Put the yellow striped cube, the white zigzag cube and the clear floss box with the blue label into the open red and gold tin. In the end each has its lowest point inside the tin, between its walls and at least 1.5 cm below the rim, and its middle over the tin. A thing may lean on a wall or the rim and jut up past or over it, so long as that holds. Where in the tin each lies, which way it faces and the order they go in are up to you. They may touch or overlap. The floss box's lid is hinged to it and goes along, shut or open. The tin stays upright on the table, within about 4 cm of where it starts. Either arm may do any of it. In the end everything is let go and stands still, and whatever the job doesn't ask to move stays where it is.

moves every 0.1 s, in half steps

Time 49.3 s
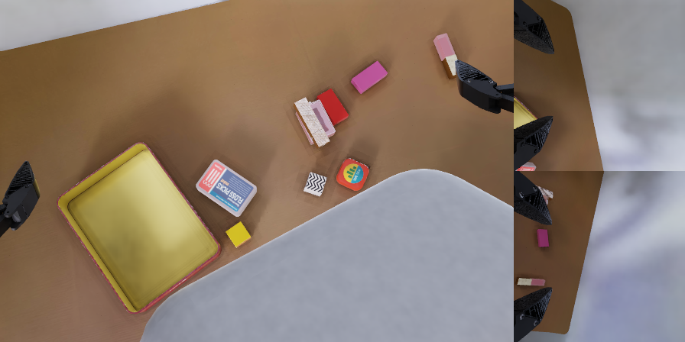C578 R569657328460556572587499550093e586650210 L412658291506556583600499493093e445650175

L531506501498514500500
L561512501494528501500
L573518502491534502495
L573518502493534503495
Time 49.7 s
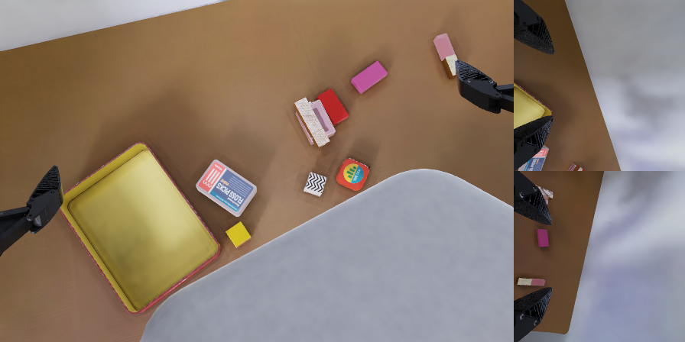C578 R569657328460556572587499550093e586650210 L424660291520558579597499475091e439648173

L574520500494534501492
L574522500491534502494
L571522501491534502494e446484505
L573520502493534503500
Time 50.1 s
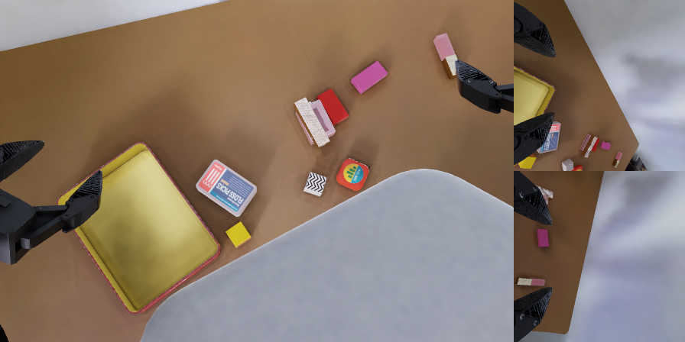C578 R569657328460556572587499550093e586650210 L439663291538563568588499453084e430645174

L569522501495534505495
L574522500495536505500
L572524499493534505494
L571524501493534503495
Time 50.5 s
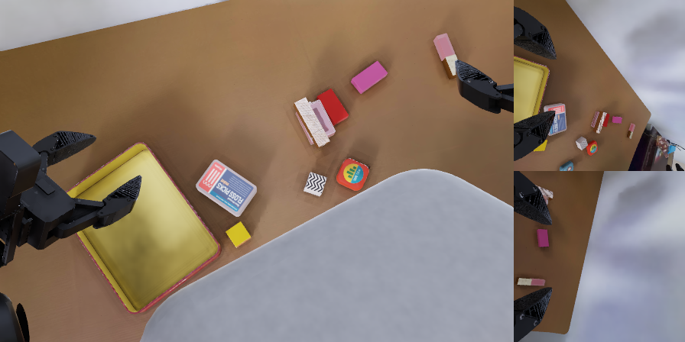C578 R569657328460556572587499550093e586650210 L453668292550566555574499433078e421643178

L571526501495534503494
L569528501495534505500
L570528499494534507494
L567528500496534507500
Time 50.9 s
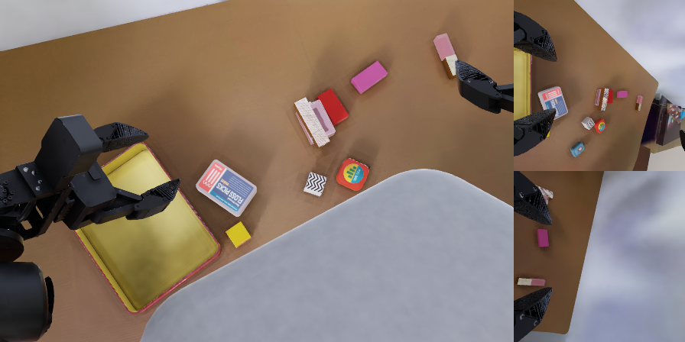C578 R569657328460556572587499550093e586650210 L467673292559570540556499417073e414641188

L567530500497534505494
L567532500497534505500
L566534500496534507495
L566534500496534507500
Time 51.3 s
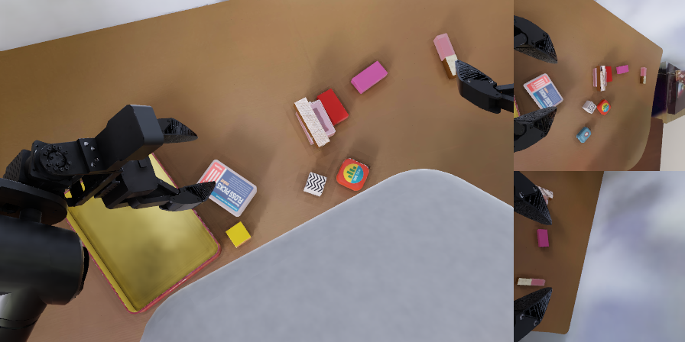C578 R569657328460556572587499550093e586650210 L479678292564573525537500407068e411641199

L566536500496534507494
L566536500498534508495
L564536499499534506494
L564538499499534506500
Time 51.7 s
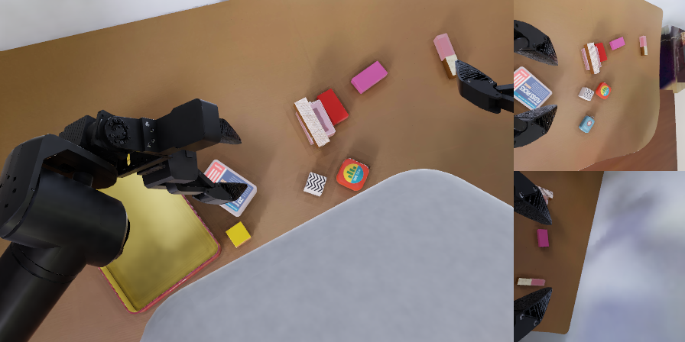C578 R569657328460556572587499550093e586650210 L494686291564577506510500401061e414641213

L561540503500534508494
L563540501500534508500
L537524500499520504500
L531522501499516504500
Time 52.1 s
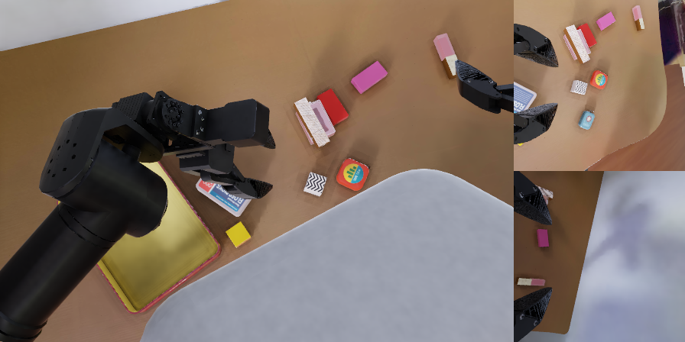C578 R569657328460556572587499550093e586650210 L504693292561579494491500400057e419641224

L533526501501520504500
L539526498499520504500
L520516500500512502500
L518512502502510502500
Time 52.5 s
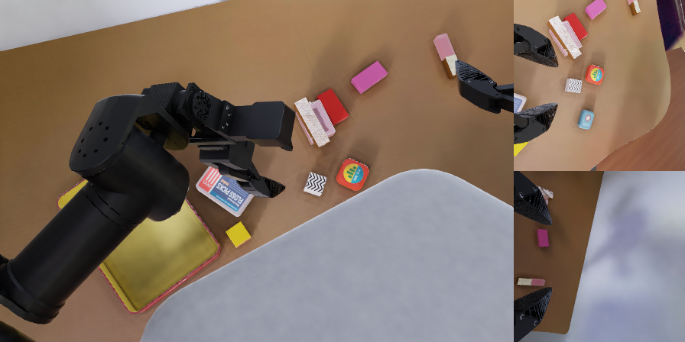C578 R569657328460556572587499550093e586650210 L510697292558581488480500402057e423641230

L516514501500510502500
L519514498500510502500
L512512501500508502500
L513510499500506502500
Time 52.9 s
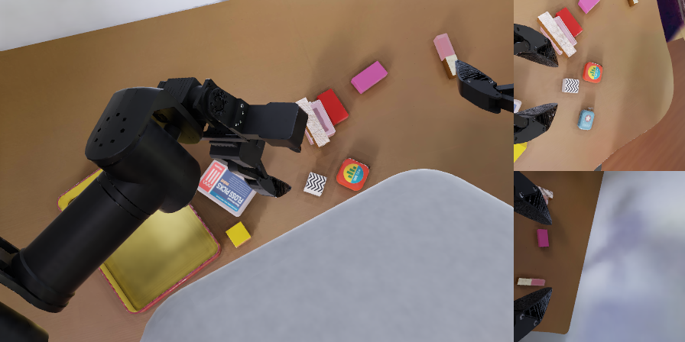C578 R569657328460556572587499550093e586650210 L512699292556581484474500404057e426641233

L510508500500504502500
L510508500500506500500
L510508502502506500500
L508508500500506502500
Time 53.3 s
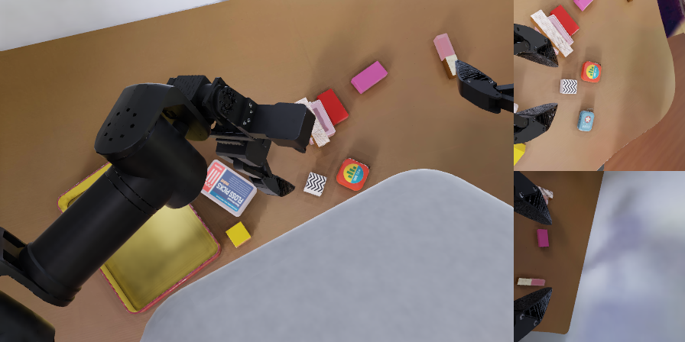C578 R569657328460556572587499550093e586650210 L514700292555582482470500405057e427641234

L506504499
hold
hold
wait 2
L511524494502502500500
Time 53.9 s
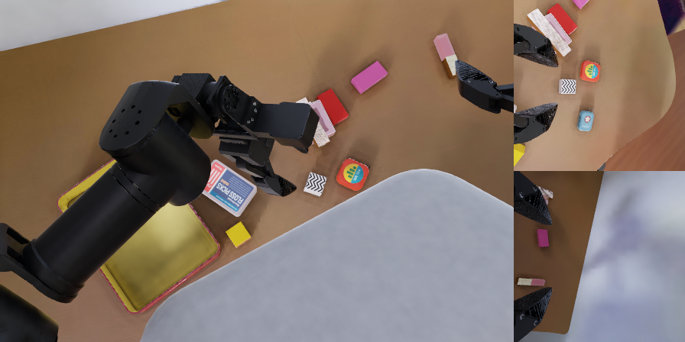C578 R569657328460556572587499550093e586650210 L515701292554582482469500405057e429641235

L521548488502506500500
L529558482
L530558484
L528546486
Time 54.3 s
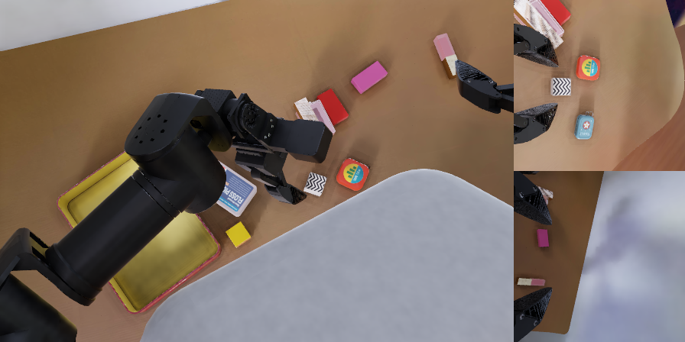C578 R569657328460556572587499550093e586650210 L521712290554582481466500406057e433643235

L521538486
L511522494498500500460
L503508497498500500460
L500500500500500500460
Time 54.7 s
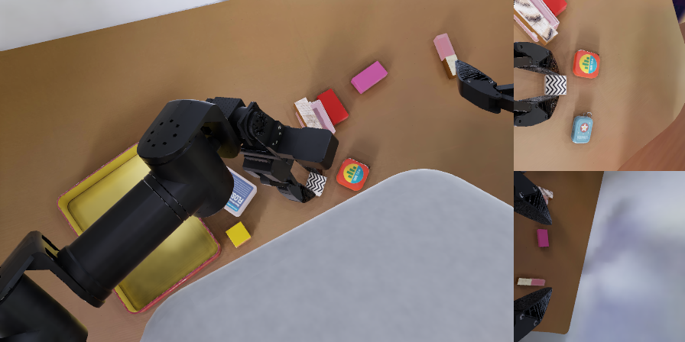C578 R569657328460556572587499550093e586650210 L523716288554582480466500406029e435644235

L500500498500500500470
L500500498500500500471
L502498500500500500471
L502470500
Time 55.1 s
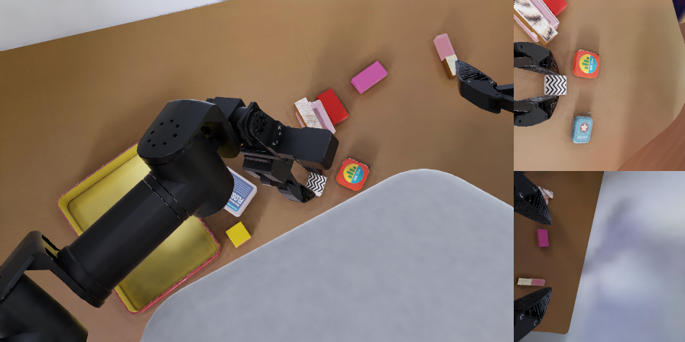C578 R569657328460556572587499550093e586650210 L523715288554582480466499406029e435644235

L500440500
L501424504
L499426506
L501456504e485488511
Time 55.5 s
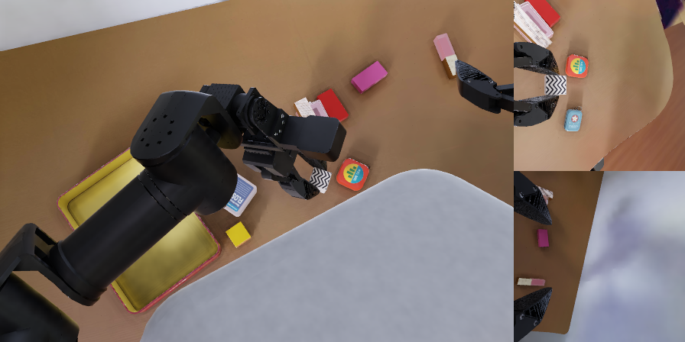C578 R569657328460556572587499550093e586650210 L523702288554582480466499406029e433643235

L501484506e490492508
L496500499
hold
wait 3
L473498490500496500490
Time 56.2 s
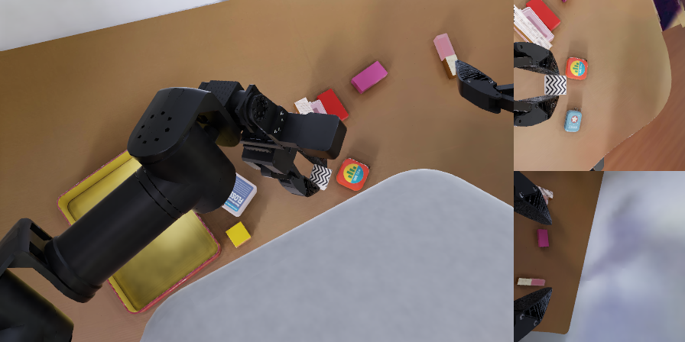C578 R569657328460556572587499550093e586650210 L522701288554582481466500406029e431642235

L445494480500492500490
L431494477500490500490
L433492477500490498490
L434492475500488498490
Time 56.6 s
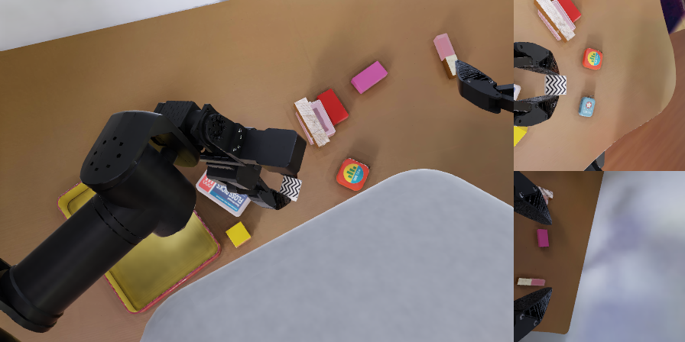C578 R569657328460556572587499550093e586650210 L509700283555582484473500404029e420641226

L432494475500488500490
L434494475500490500490
L433492477500490500490
L433492477500490500490
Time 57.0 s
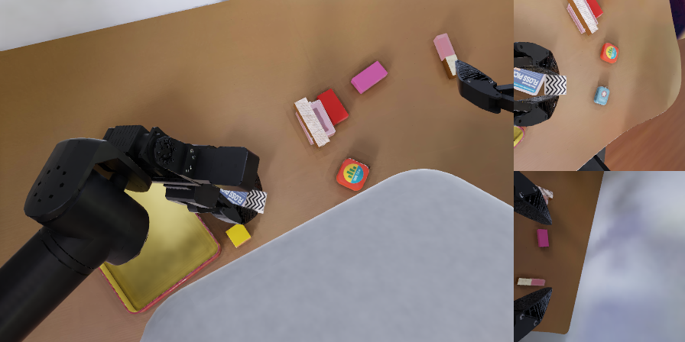C578 R569657328460556572587499550093e586650210 L496698278556582488480500402029e410637216

L431492477500490500490
L431492477500490500490
L431494477500490500490
L431494477500488500490e465470443
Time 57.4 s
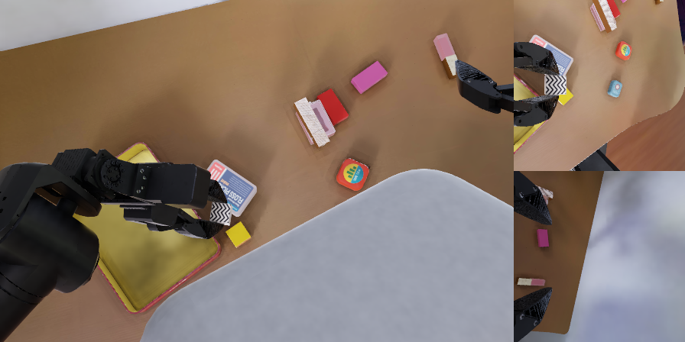C578 R569657328460556572587499550093e586650210 L482697273557582492487499401029e401631206

L429494476500488502490e467466444
L432500475500490500490
L431506477502490500490
L433524477500490502490
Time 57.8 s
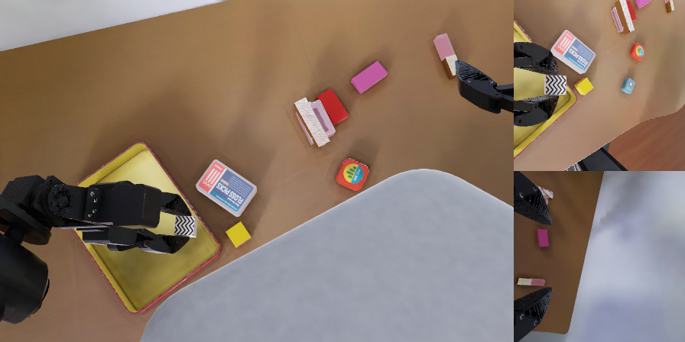C578 R569657328460556572587499550093e586650210 L469697269558582497494500400029e395624196

L439536479500490502490
L456554484498494502490
L470566487
L487564495
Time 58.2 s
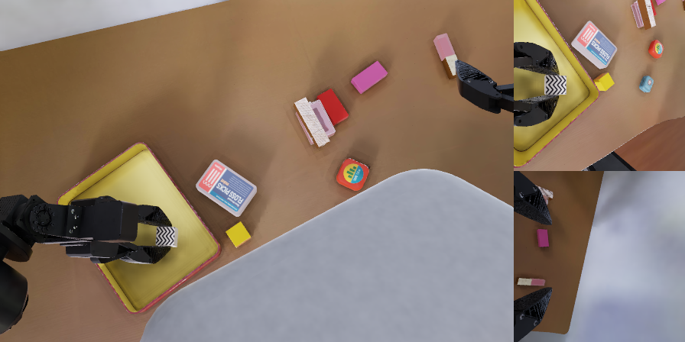C578 R569657328460556572587499550093e586650210 L462706266557582498497500400029e394621192

L495560497
L500536500500498500517
L500514500500498500517
L500500502502500500515
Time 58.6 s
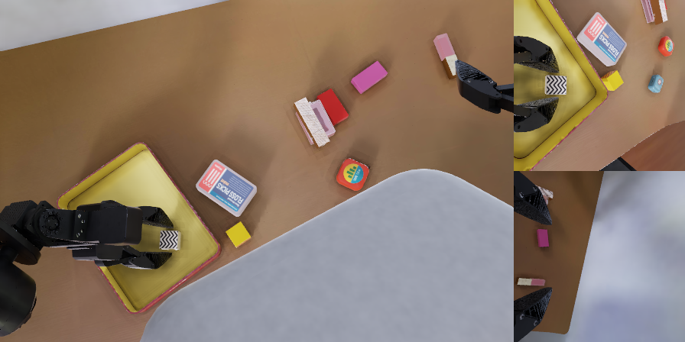C578 R569657328460556572587499550093e586650210 L461714265557582498498499400041e396624192

L498494502500500500507
L498466502
L500438502
L499426504
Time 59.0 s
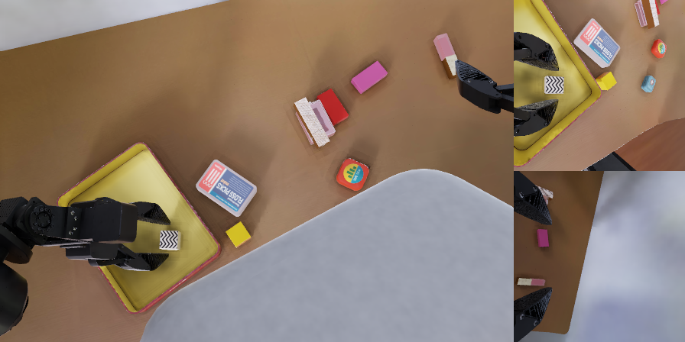C578 R569657328460556572587499550093e586650210 L461708265557582498498499400045e394622192

L500426502e484472490
L500458502e494486490
L501486504
hold
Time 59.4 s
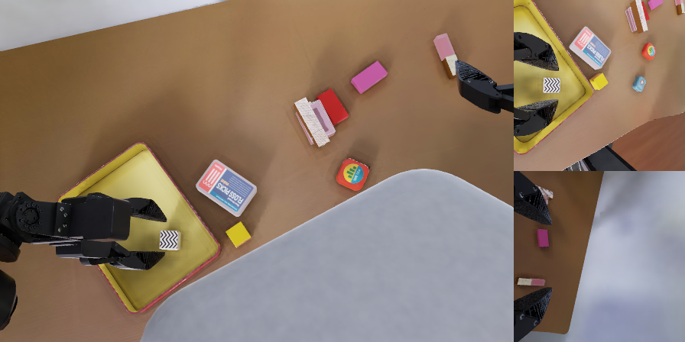C578 R569657328460556572587499550093e586650210 L461699265557582498498499400045e392619192

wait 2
L515500516501512513506
L530498531503522523506
L554492542507528524511
L552496542507530526509
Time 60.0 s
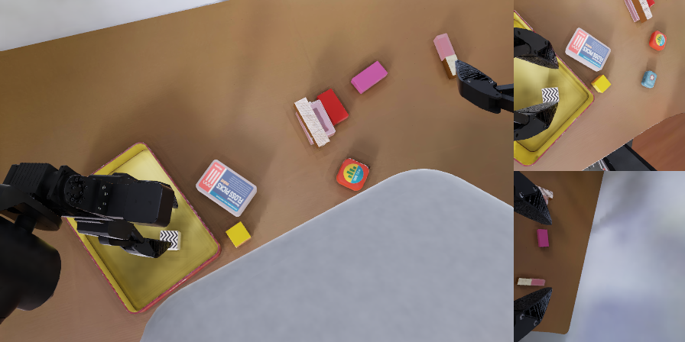C578 R569657328460556572587499550093e586650210 L465699271541591492483499402053e397627202

L555498541507530524512
L551502540509528524509
L547506539509528524512
L545508536509528524509
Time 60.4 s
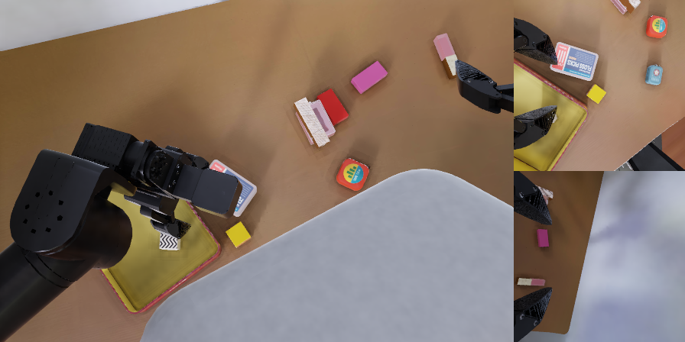C578 R569657328460556572587499550093e586650210 L474700279521597491463500407066e406633218

L530506523507516516506
L525508518506514511505e514492548
L518510520507516514500e513488552
L520508523507516514500
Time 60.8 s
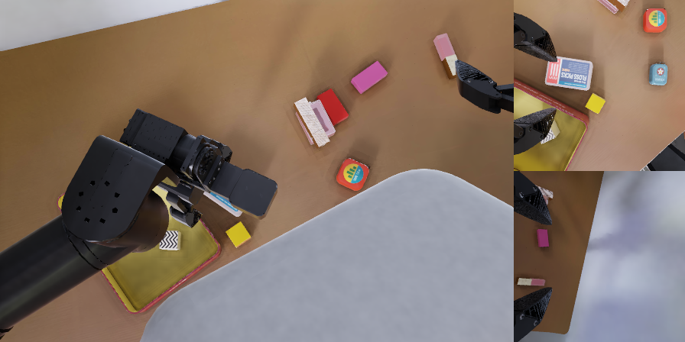C578 R569657328460556572587499550093e586650210 L479701283511599495453500412072e410633228

L517508514506512511500
L514508513504510509500
L510506510505508507500e506488530
L508504510505506507500e501482531
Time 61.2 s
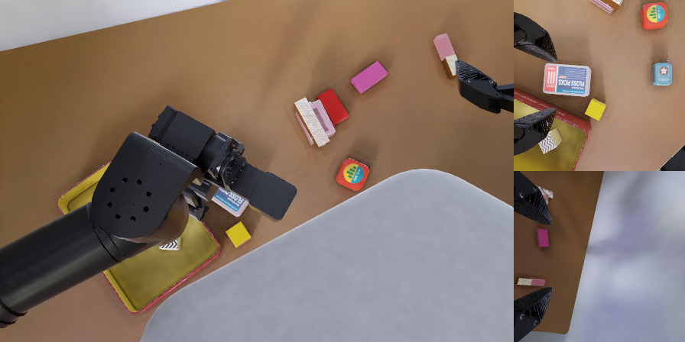C578 R569657328460556572587499550093e586650210 L481703286504600497448500415072e413633233

L507504508503508507500
L508506508503508505500
L506506510503506505500
L507504508503504505500
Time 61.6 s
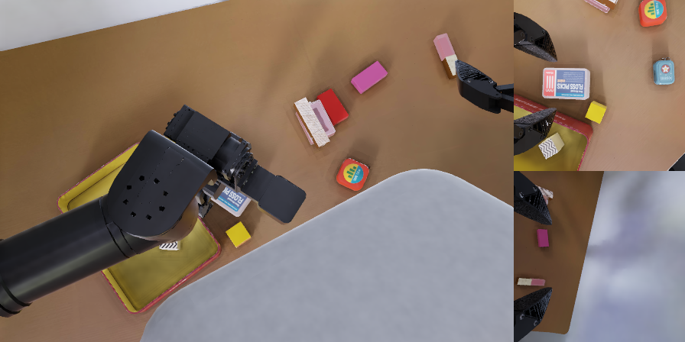C578 R569657328460556572587499550093e586650210 L483703287501600499444500417072e415632237

L505502505e500488518
Le497486516
hold
hold
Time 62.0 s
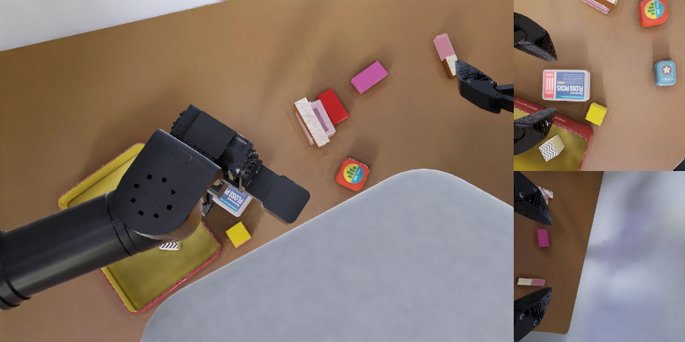C578 R569657328460556572587499550093e586650210 L483704287500600500444500417072e415630239

hold
hold
L498522502
L498542502500502500500
L495556497
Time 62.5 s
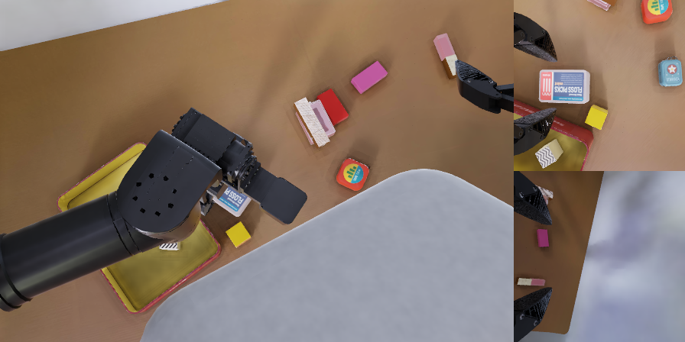C578 R569657328460556572587499550093e586650210 L483709288500600501443501418072e415631238

L499556496
L499546496
L499536496
L500518498500500500460
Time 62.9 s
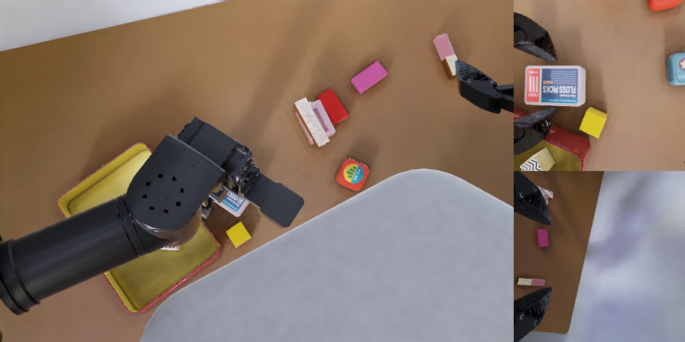C578 R569657328460556572587499550093e586650210 L483717288500600500443500418069e417633237

L500506498500500500460
L500502500500500500460
L500502500500500500460
L500502500500500500460
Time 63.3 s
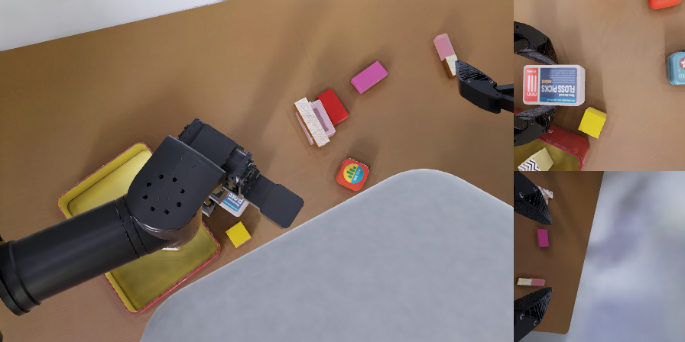C578 R569657328460556572587499550093e586650210 L483717288500600500443500418060e417633237

L500502500500500500460
L500472500
L500442500
L503424507e481470520
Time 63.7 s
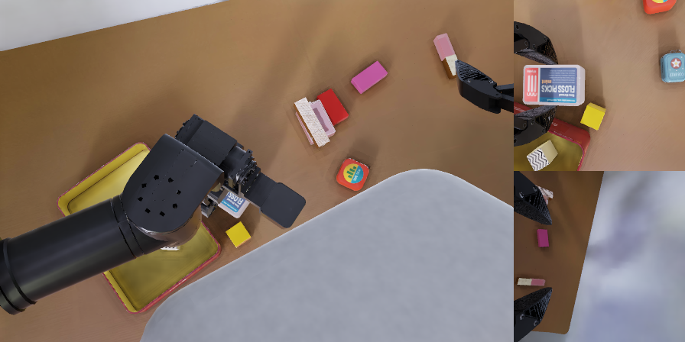C578 R569657328460556572587499550093e586650210 L483710287500600499443499418060e416632238

L501424506e482466525
L499454504
L502484502
hold
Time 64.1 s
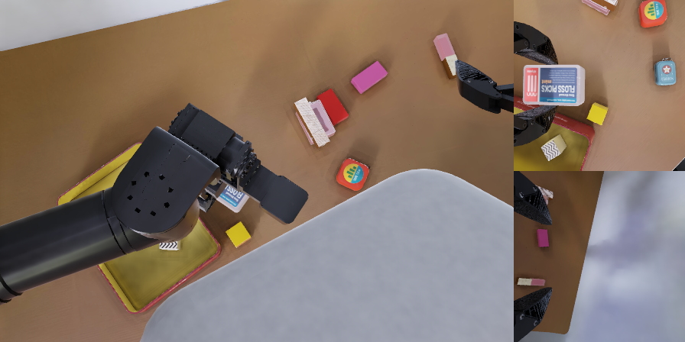C578 R569657328460556572587499550093e586650210 L483703288500600500443500418060e413628240

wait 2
L474494496500492500490
L446490492500484500490
L433490489500480500490
L437488490500480500490
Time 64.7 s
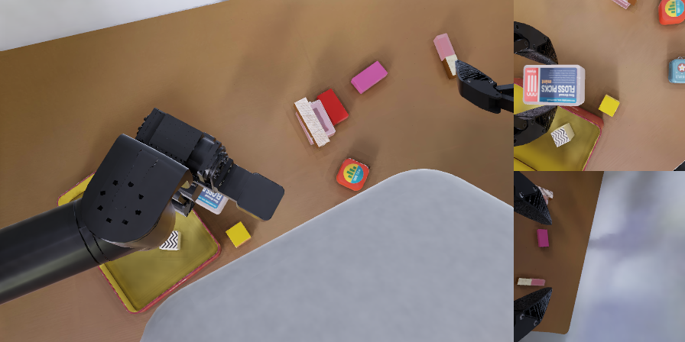C578 R569657328460556572587499550093e586650210 L473701286500600500452500412060e407625235

L437488490500480500490e458474475
L437488490500480500490e460470475
L434490492500480502490
L434492492500480500490
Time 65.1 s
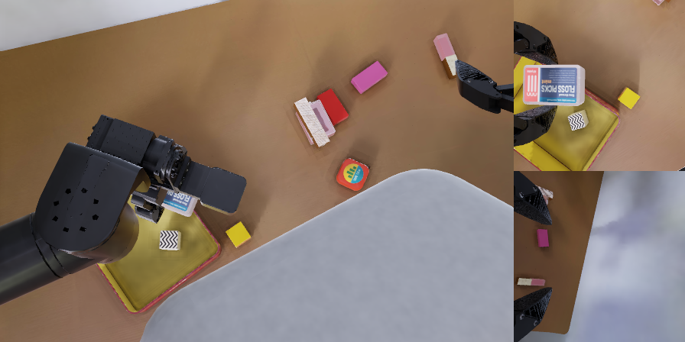C578 R569657328460556572587499550093e586650210 L460699284500600500466500406060e400621229

L436500492500480500490
L435506490500480500490
L443522490500482500490
L446534492500484500490
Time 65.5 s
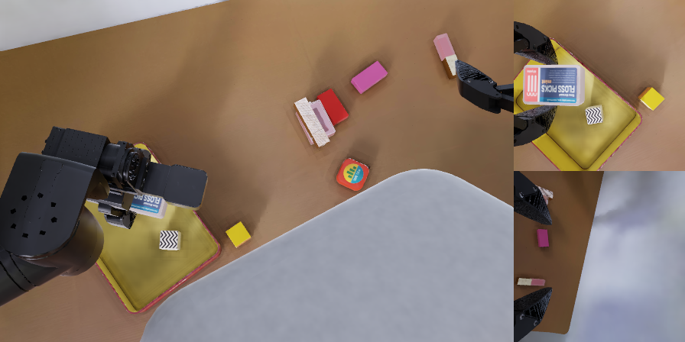C578 R569657328460556572587499550093e586650210 L448702282501600500478500402060e395618222

L462550494500492500490
L474560496
L487558493
L495552495
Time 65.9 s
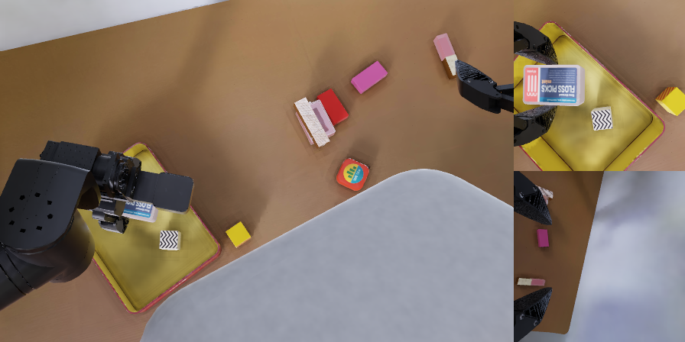C578 R569657328460556572587499550093e586650210 L444713282500600501480501402060e395620219

L500532498498500502515
L501516496498500502515
L500500500500500500514
L498494502502500500507
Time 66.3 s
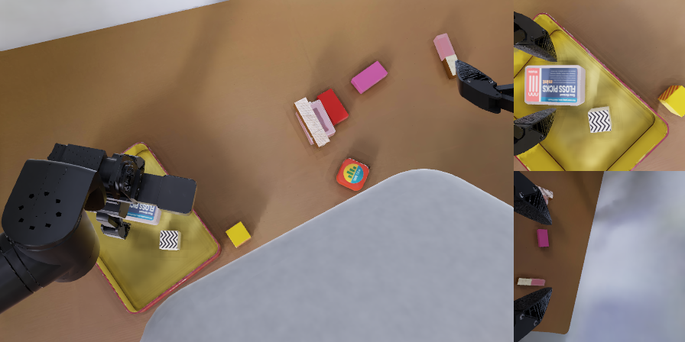C578 R569657328460556572587499550093e586650210 L444715281500600500480500402073e396621220

L498466502
L498440502
L498426508
L498424508
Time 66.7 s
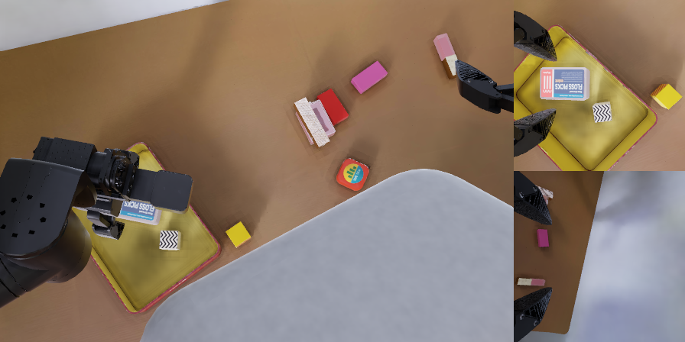C578 R569657328460556572587499550093e586650210 L444704281500600499480499402074e393617219

L499454506
L499484506
hold
hold
L524496491498484491496
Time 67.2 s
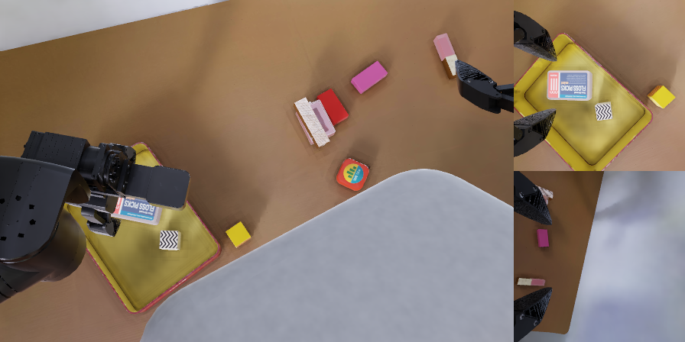C578 R569657328460556572587499550093e586650210 L445700281501600500483500401074e393616219

L550494478498470483500
L567494474499468477493
L568494472499468477494
L566496471501468478492
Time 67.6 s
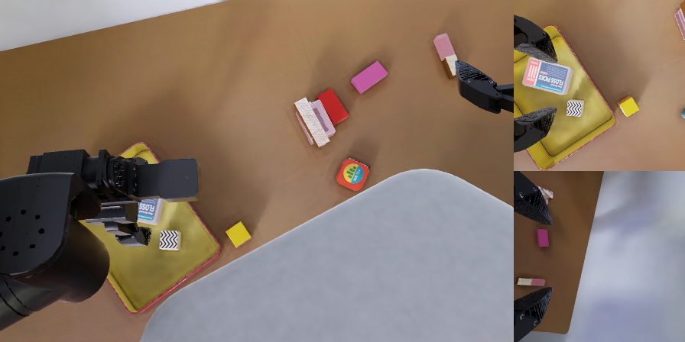C578 R569657328460556572587499550093e586650210 L456699276515599501507500400067e396622216

L568498472503468478494
L568500470503468478492
L570500470503468476494
L566504469505468479492
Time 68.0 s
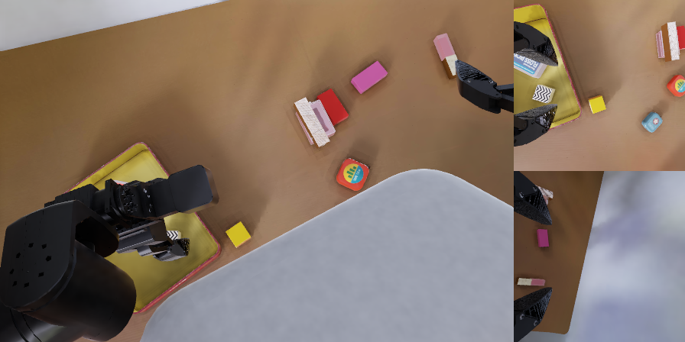C578 R569657328460556572587499550093e586650210 L467699272527596509528501404060e400630210

L557506473504472480495
L544504479503480486500
L532506484502482490500e540534447
L531506488504484491500e542532446
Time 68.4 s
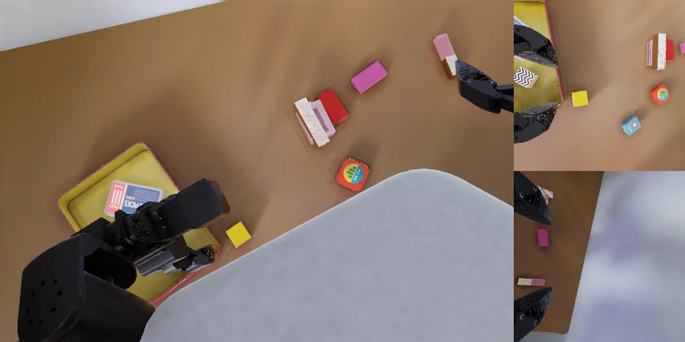C578 R569657328460556572587499550093e586650210 L477700268534592518545501411056e409639198

L531508482502486490500
L523504489502490492500
L518504492502492492500
L513502495503492495500
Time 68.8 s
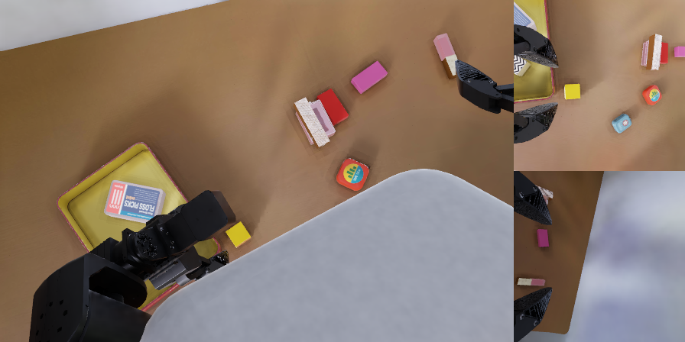C578 R569657328460556572587499550093e586650210 L481701267537590522551500414056e414642191

L510502494
L509502496500496498500
L509502498503494497500e526510473
L511502496503494497500e530510466
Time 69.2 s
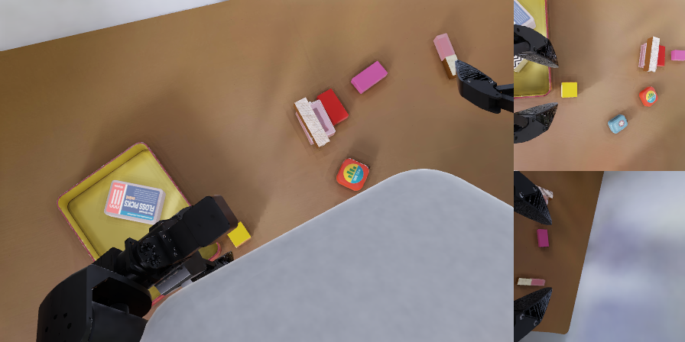C578 R569657328460556572587499550093e586650210 L483701266538589526554501416056e418643186

L512506490499494496500
L507506495
hold
hold
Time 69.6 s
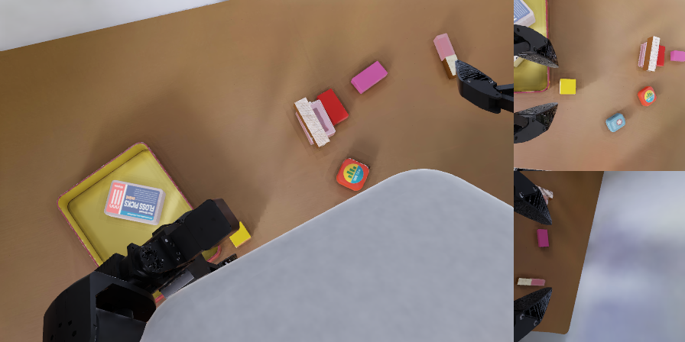C578 R569657328460556572587499550093e586650210 L484702265539588526556500417056e421644184

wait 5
L509522504500506500500
L519542508500512500500
L518554510500508502500
L518552512
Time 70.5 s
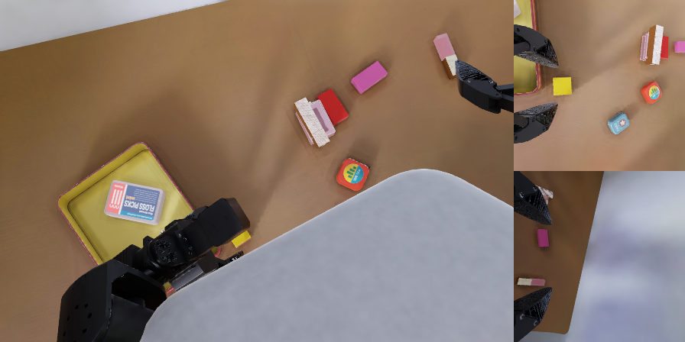C578 R569657328460556572587499550093e586650210 L487710267540588524552500414056e423645184

L519544508
L515534505
L507518504500502500460
L504506501500502500460
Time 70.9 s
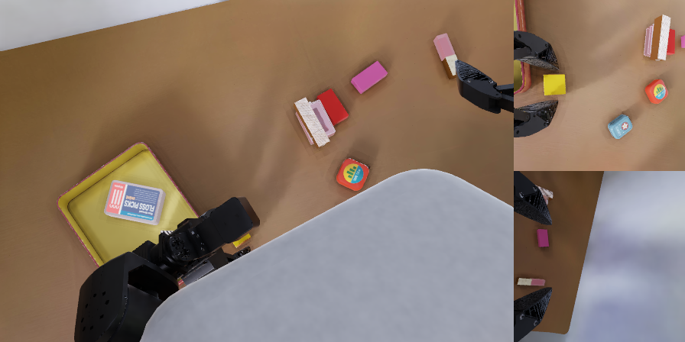C578 R569657328460556572587499550093e586650210 L490716268540588524551500414039e426647185

L500500500500500500460
L500500500500500500470
L500500500500500500470
L500500500500500500470
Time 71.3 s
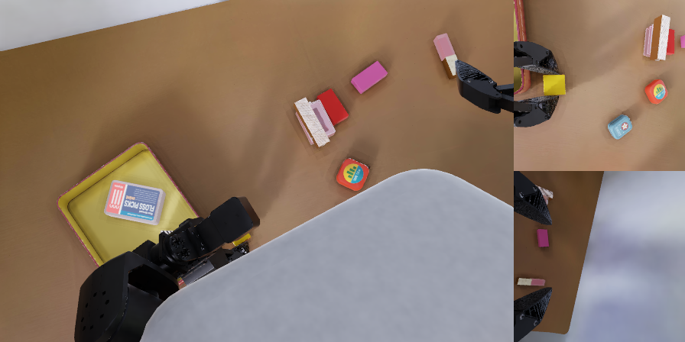C578 R569657328460556572587499550093e586650210 L490716268540588524551500414030e425647185

L500470500
L500440500
L503422507
L503424505e490500528
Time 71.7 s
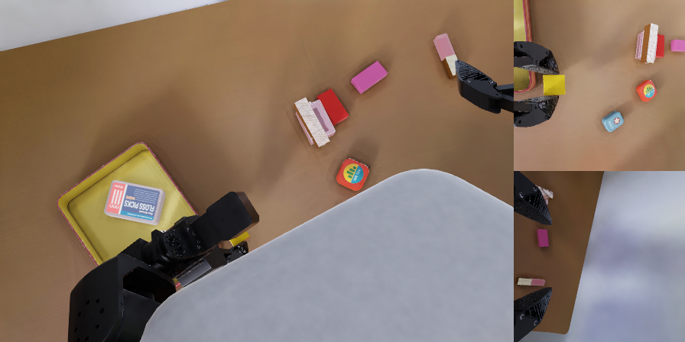C578 R569657328460556572587499550093e586650210 L489705268540589523551499414030e423647189

L503454505e497502516
L505484503
hold
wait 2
L472494496500498500490
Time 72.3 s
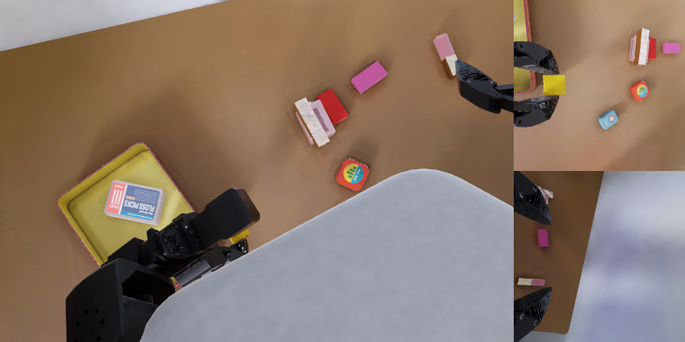C578 R569657328460556572587499550093e586650210 L489701268540588524551500414030e422646189

L444490494500494500490
L426490494500492500490
L426490494500492500490
L424492494500492502490
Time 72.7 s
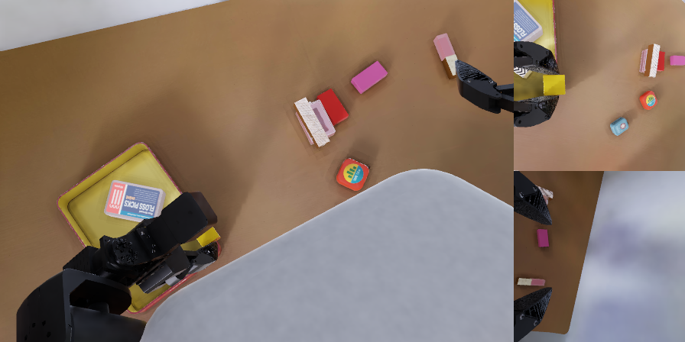C578 R569657328460556572587499550093e586650210 L478699267540588525554499416030e418642182

L426490494500492502490e493476447
L426490494500492502490e497476448
L424492494502490500490
L424498494502492500490
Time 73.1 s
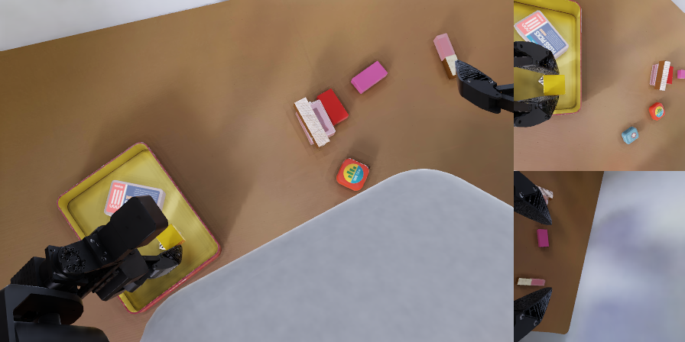C578 R569657328460556572587499550093e586650210 L463697265539588528558499419030e417637171

L422506493500492502490
L426524492499492504490
L432536491500492502490
L451554491498494502490
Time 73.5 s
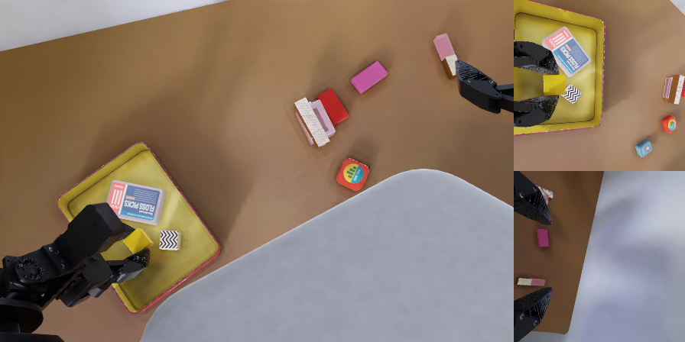C578 R569657328460556572587499550093e586650210 L450702264537588530562500421030e417634165

L464566494
L485564495
L493558494
L501536496498500500516
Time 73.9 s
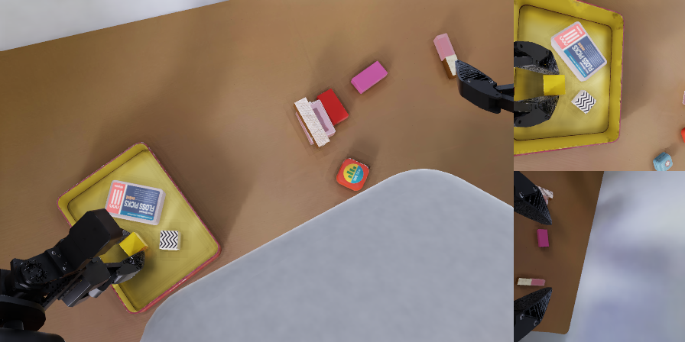C578 R569657328460556572587499550093e586650210 L447713264536588529562500422031e419634164

L500516498498500500516
L500500502500500500514
L498494500500500500506
L498466500
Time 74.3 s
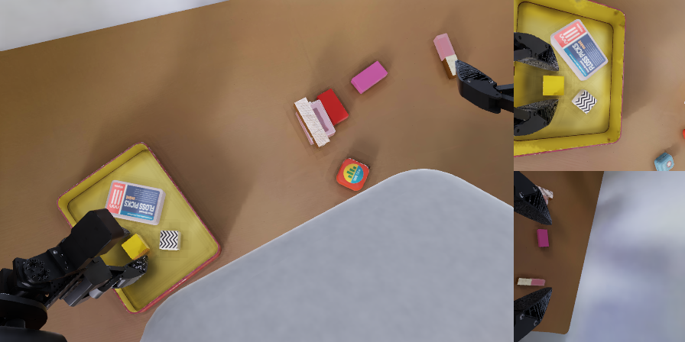C578 R569657328460556572587499550093e586650210 L447713264537589529562499422045e419634164

L498440500
L499428504
L497428503
L490428498
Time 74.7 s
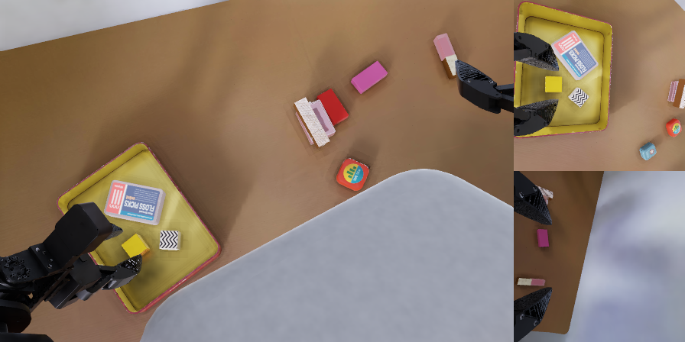C578 R569657328460556572587499550093e586650210 L447699263537588528562499422045e416632164

L481428492
L485458493
L494488499
hold
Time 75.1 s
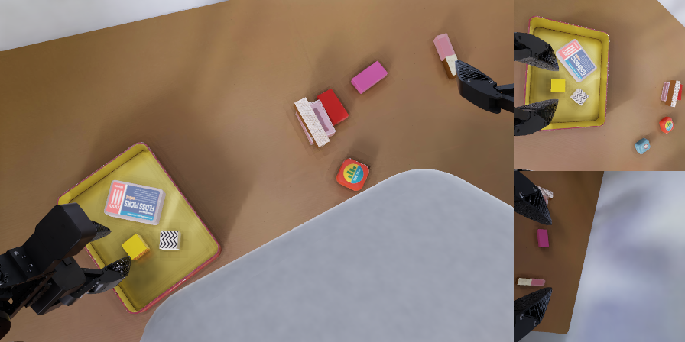C578 R569657328460556572587499550093e586650210 L445692262537588529562500422045e414630163

hold
hold
hold
hold
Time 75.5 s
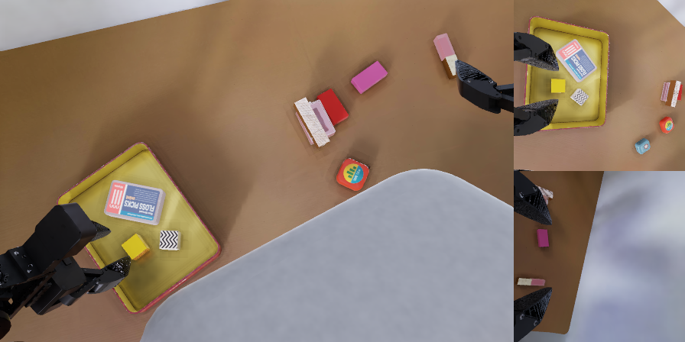C578 R569657328460556572587499550093e586650210 L445692262536588529562500422045e414630163

hold
hold
hold
hold
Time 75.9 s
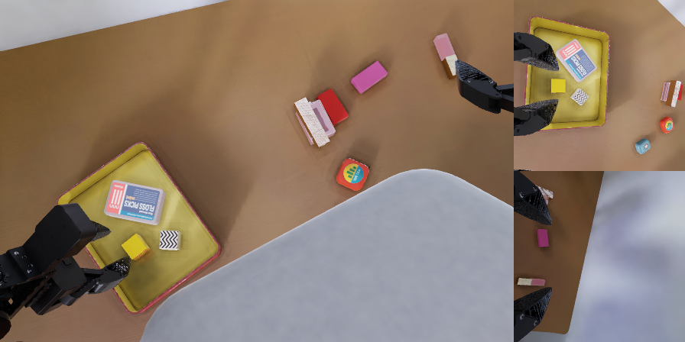C578 R569657328460556572587499550093e586650210 L445692262536589529562500422045e414630163

hold
hold
hold
hold
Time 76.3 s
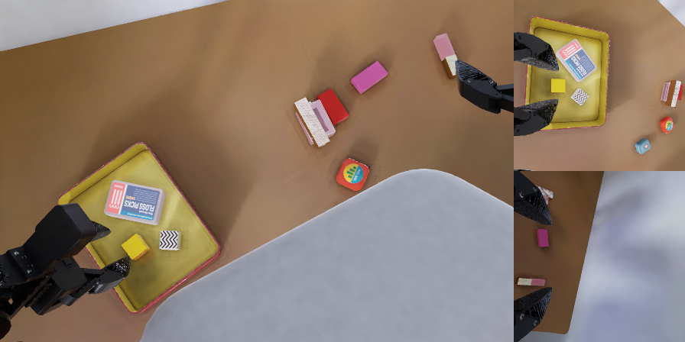C578 R569657328460556572587499550093e586650210 L445692262536589529562500422045e414630163

done
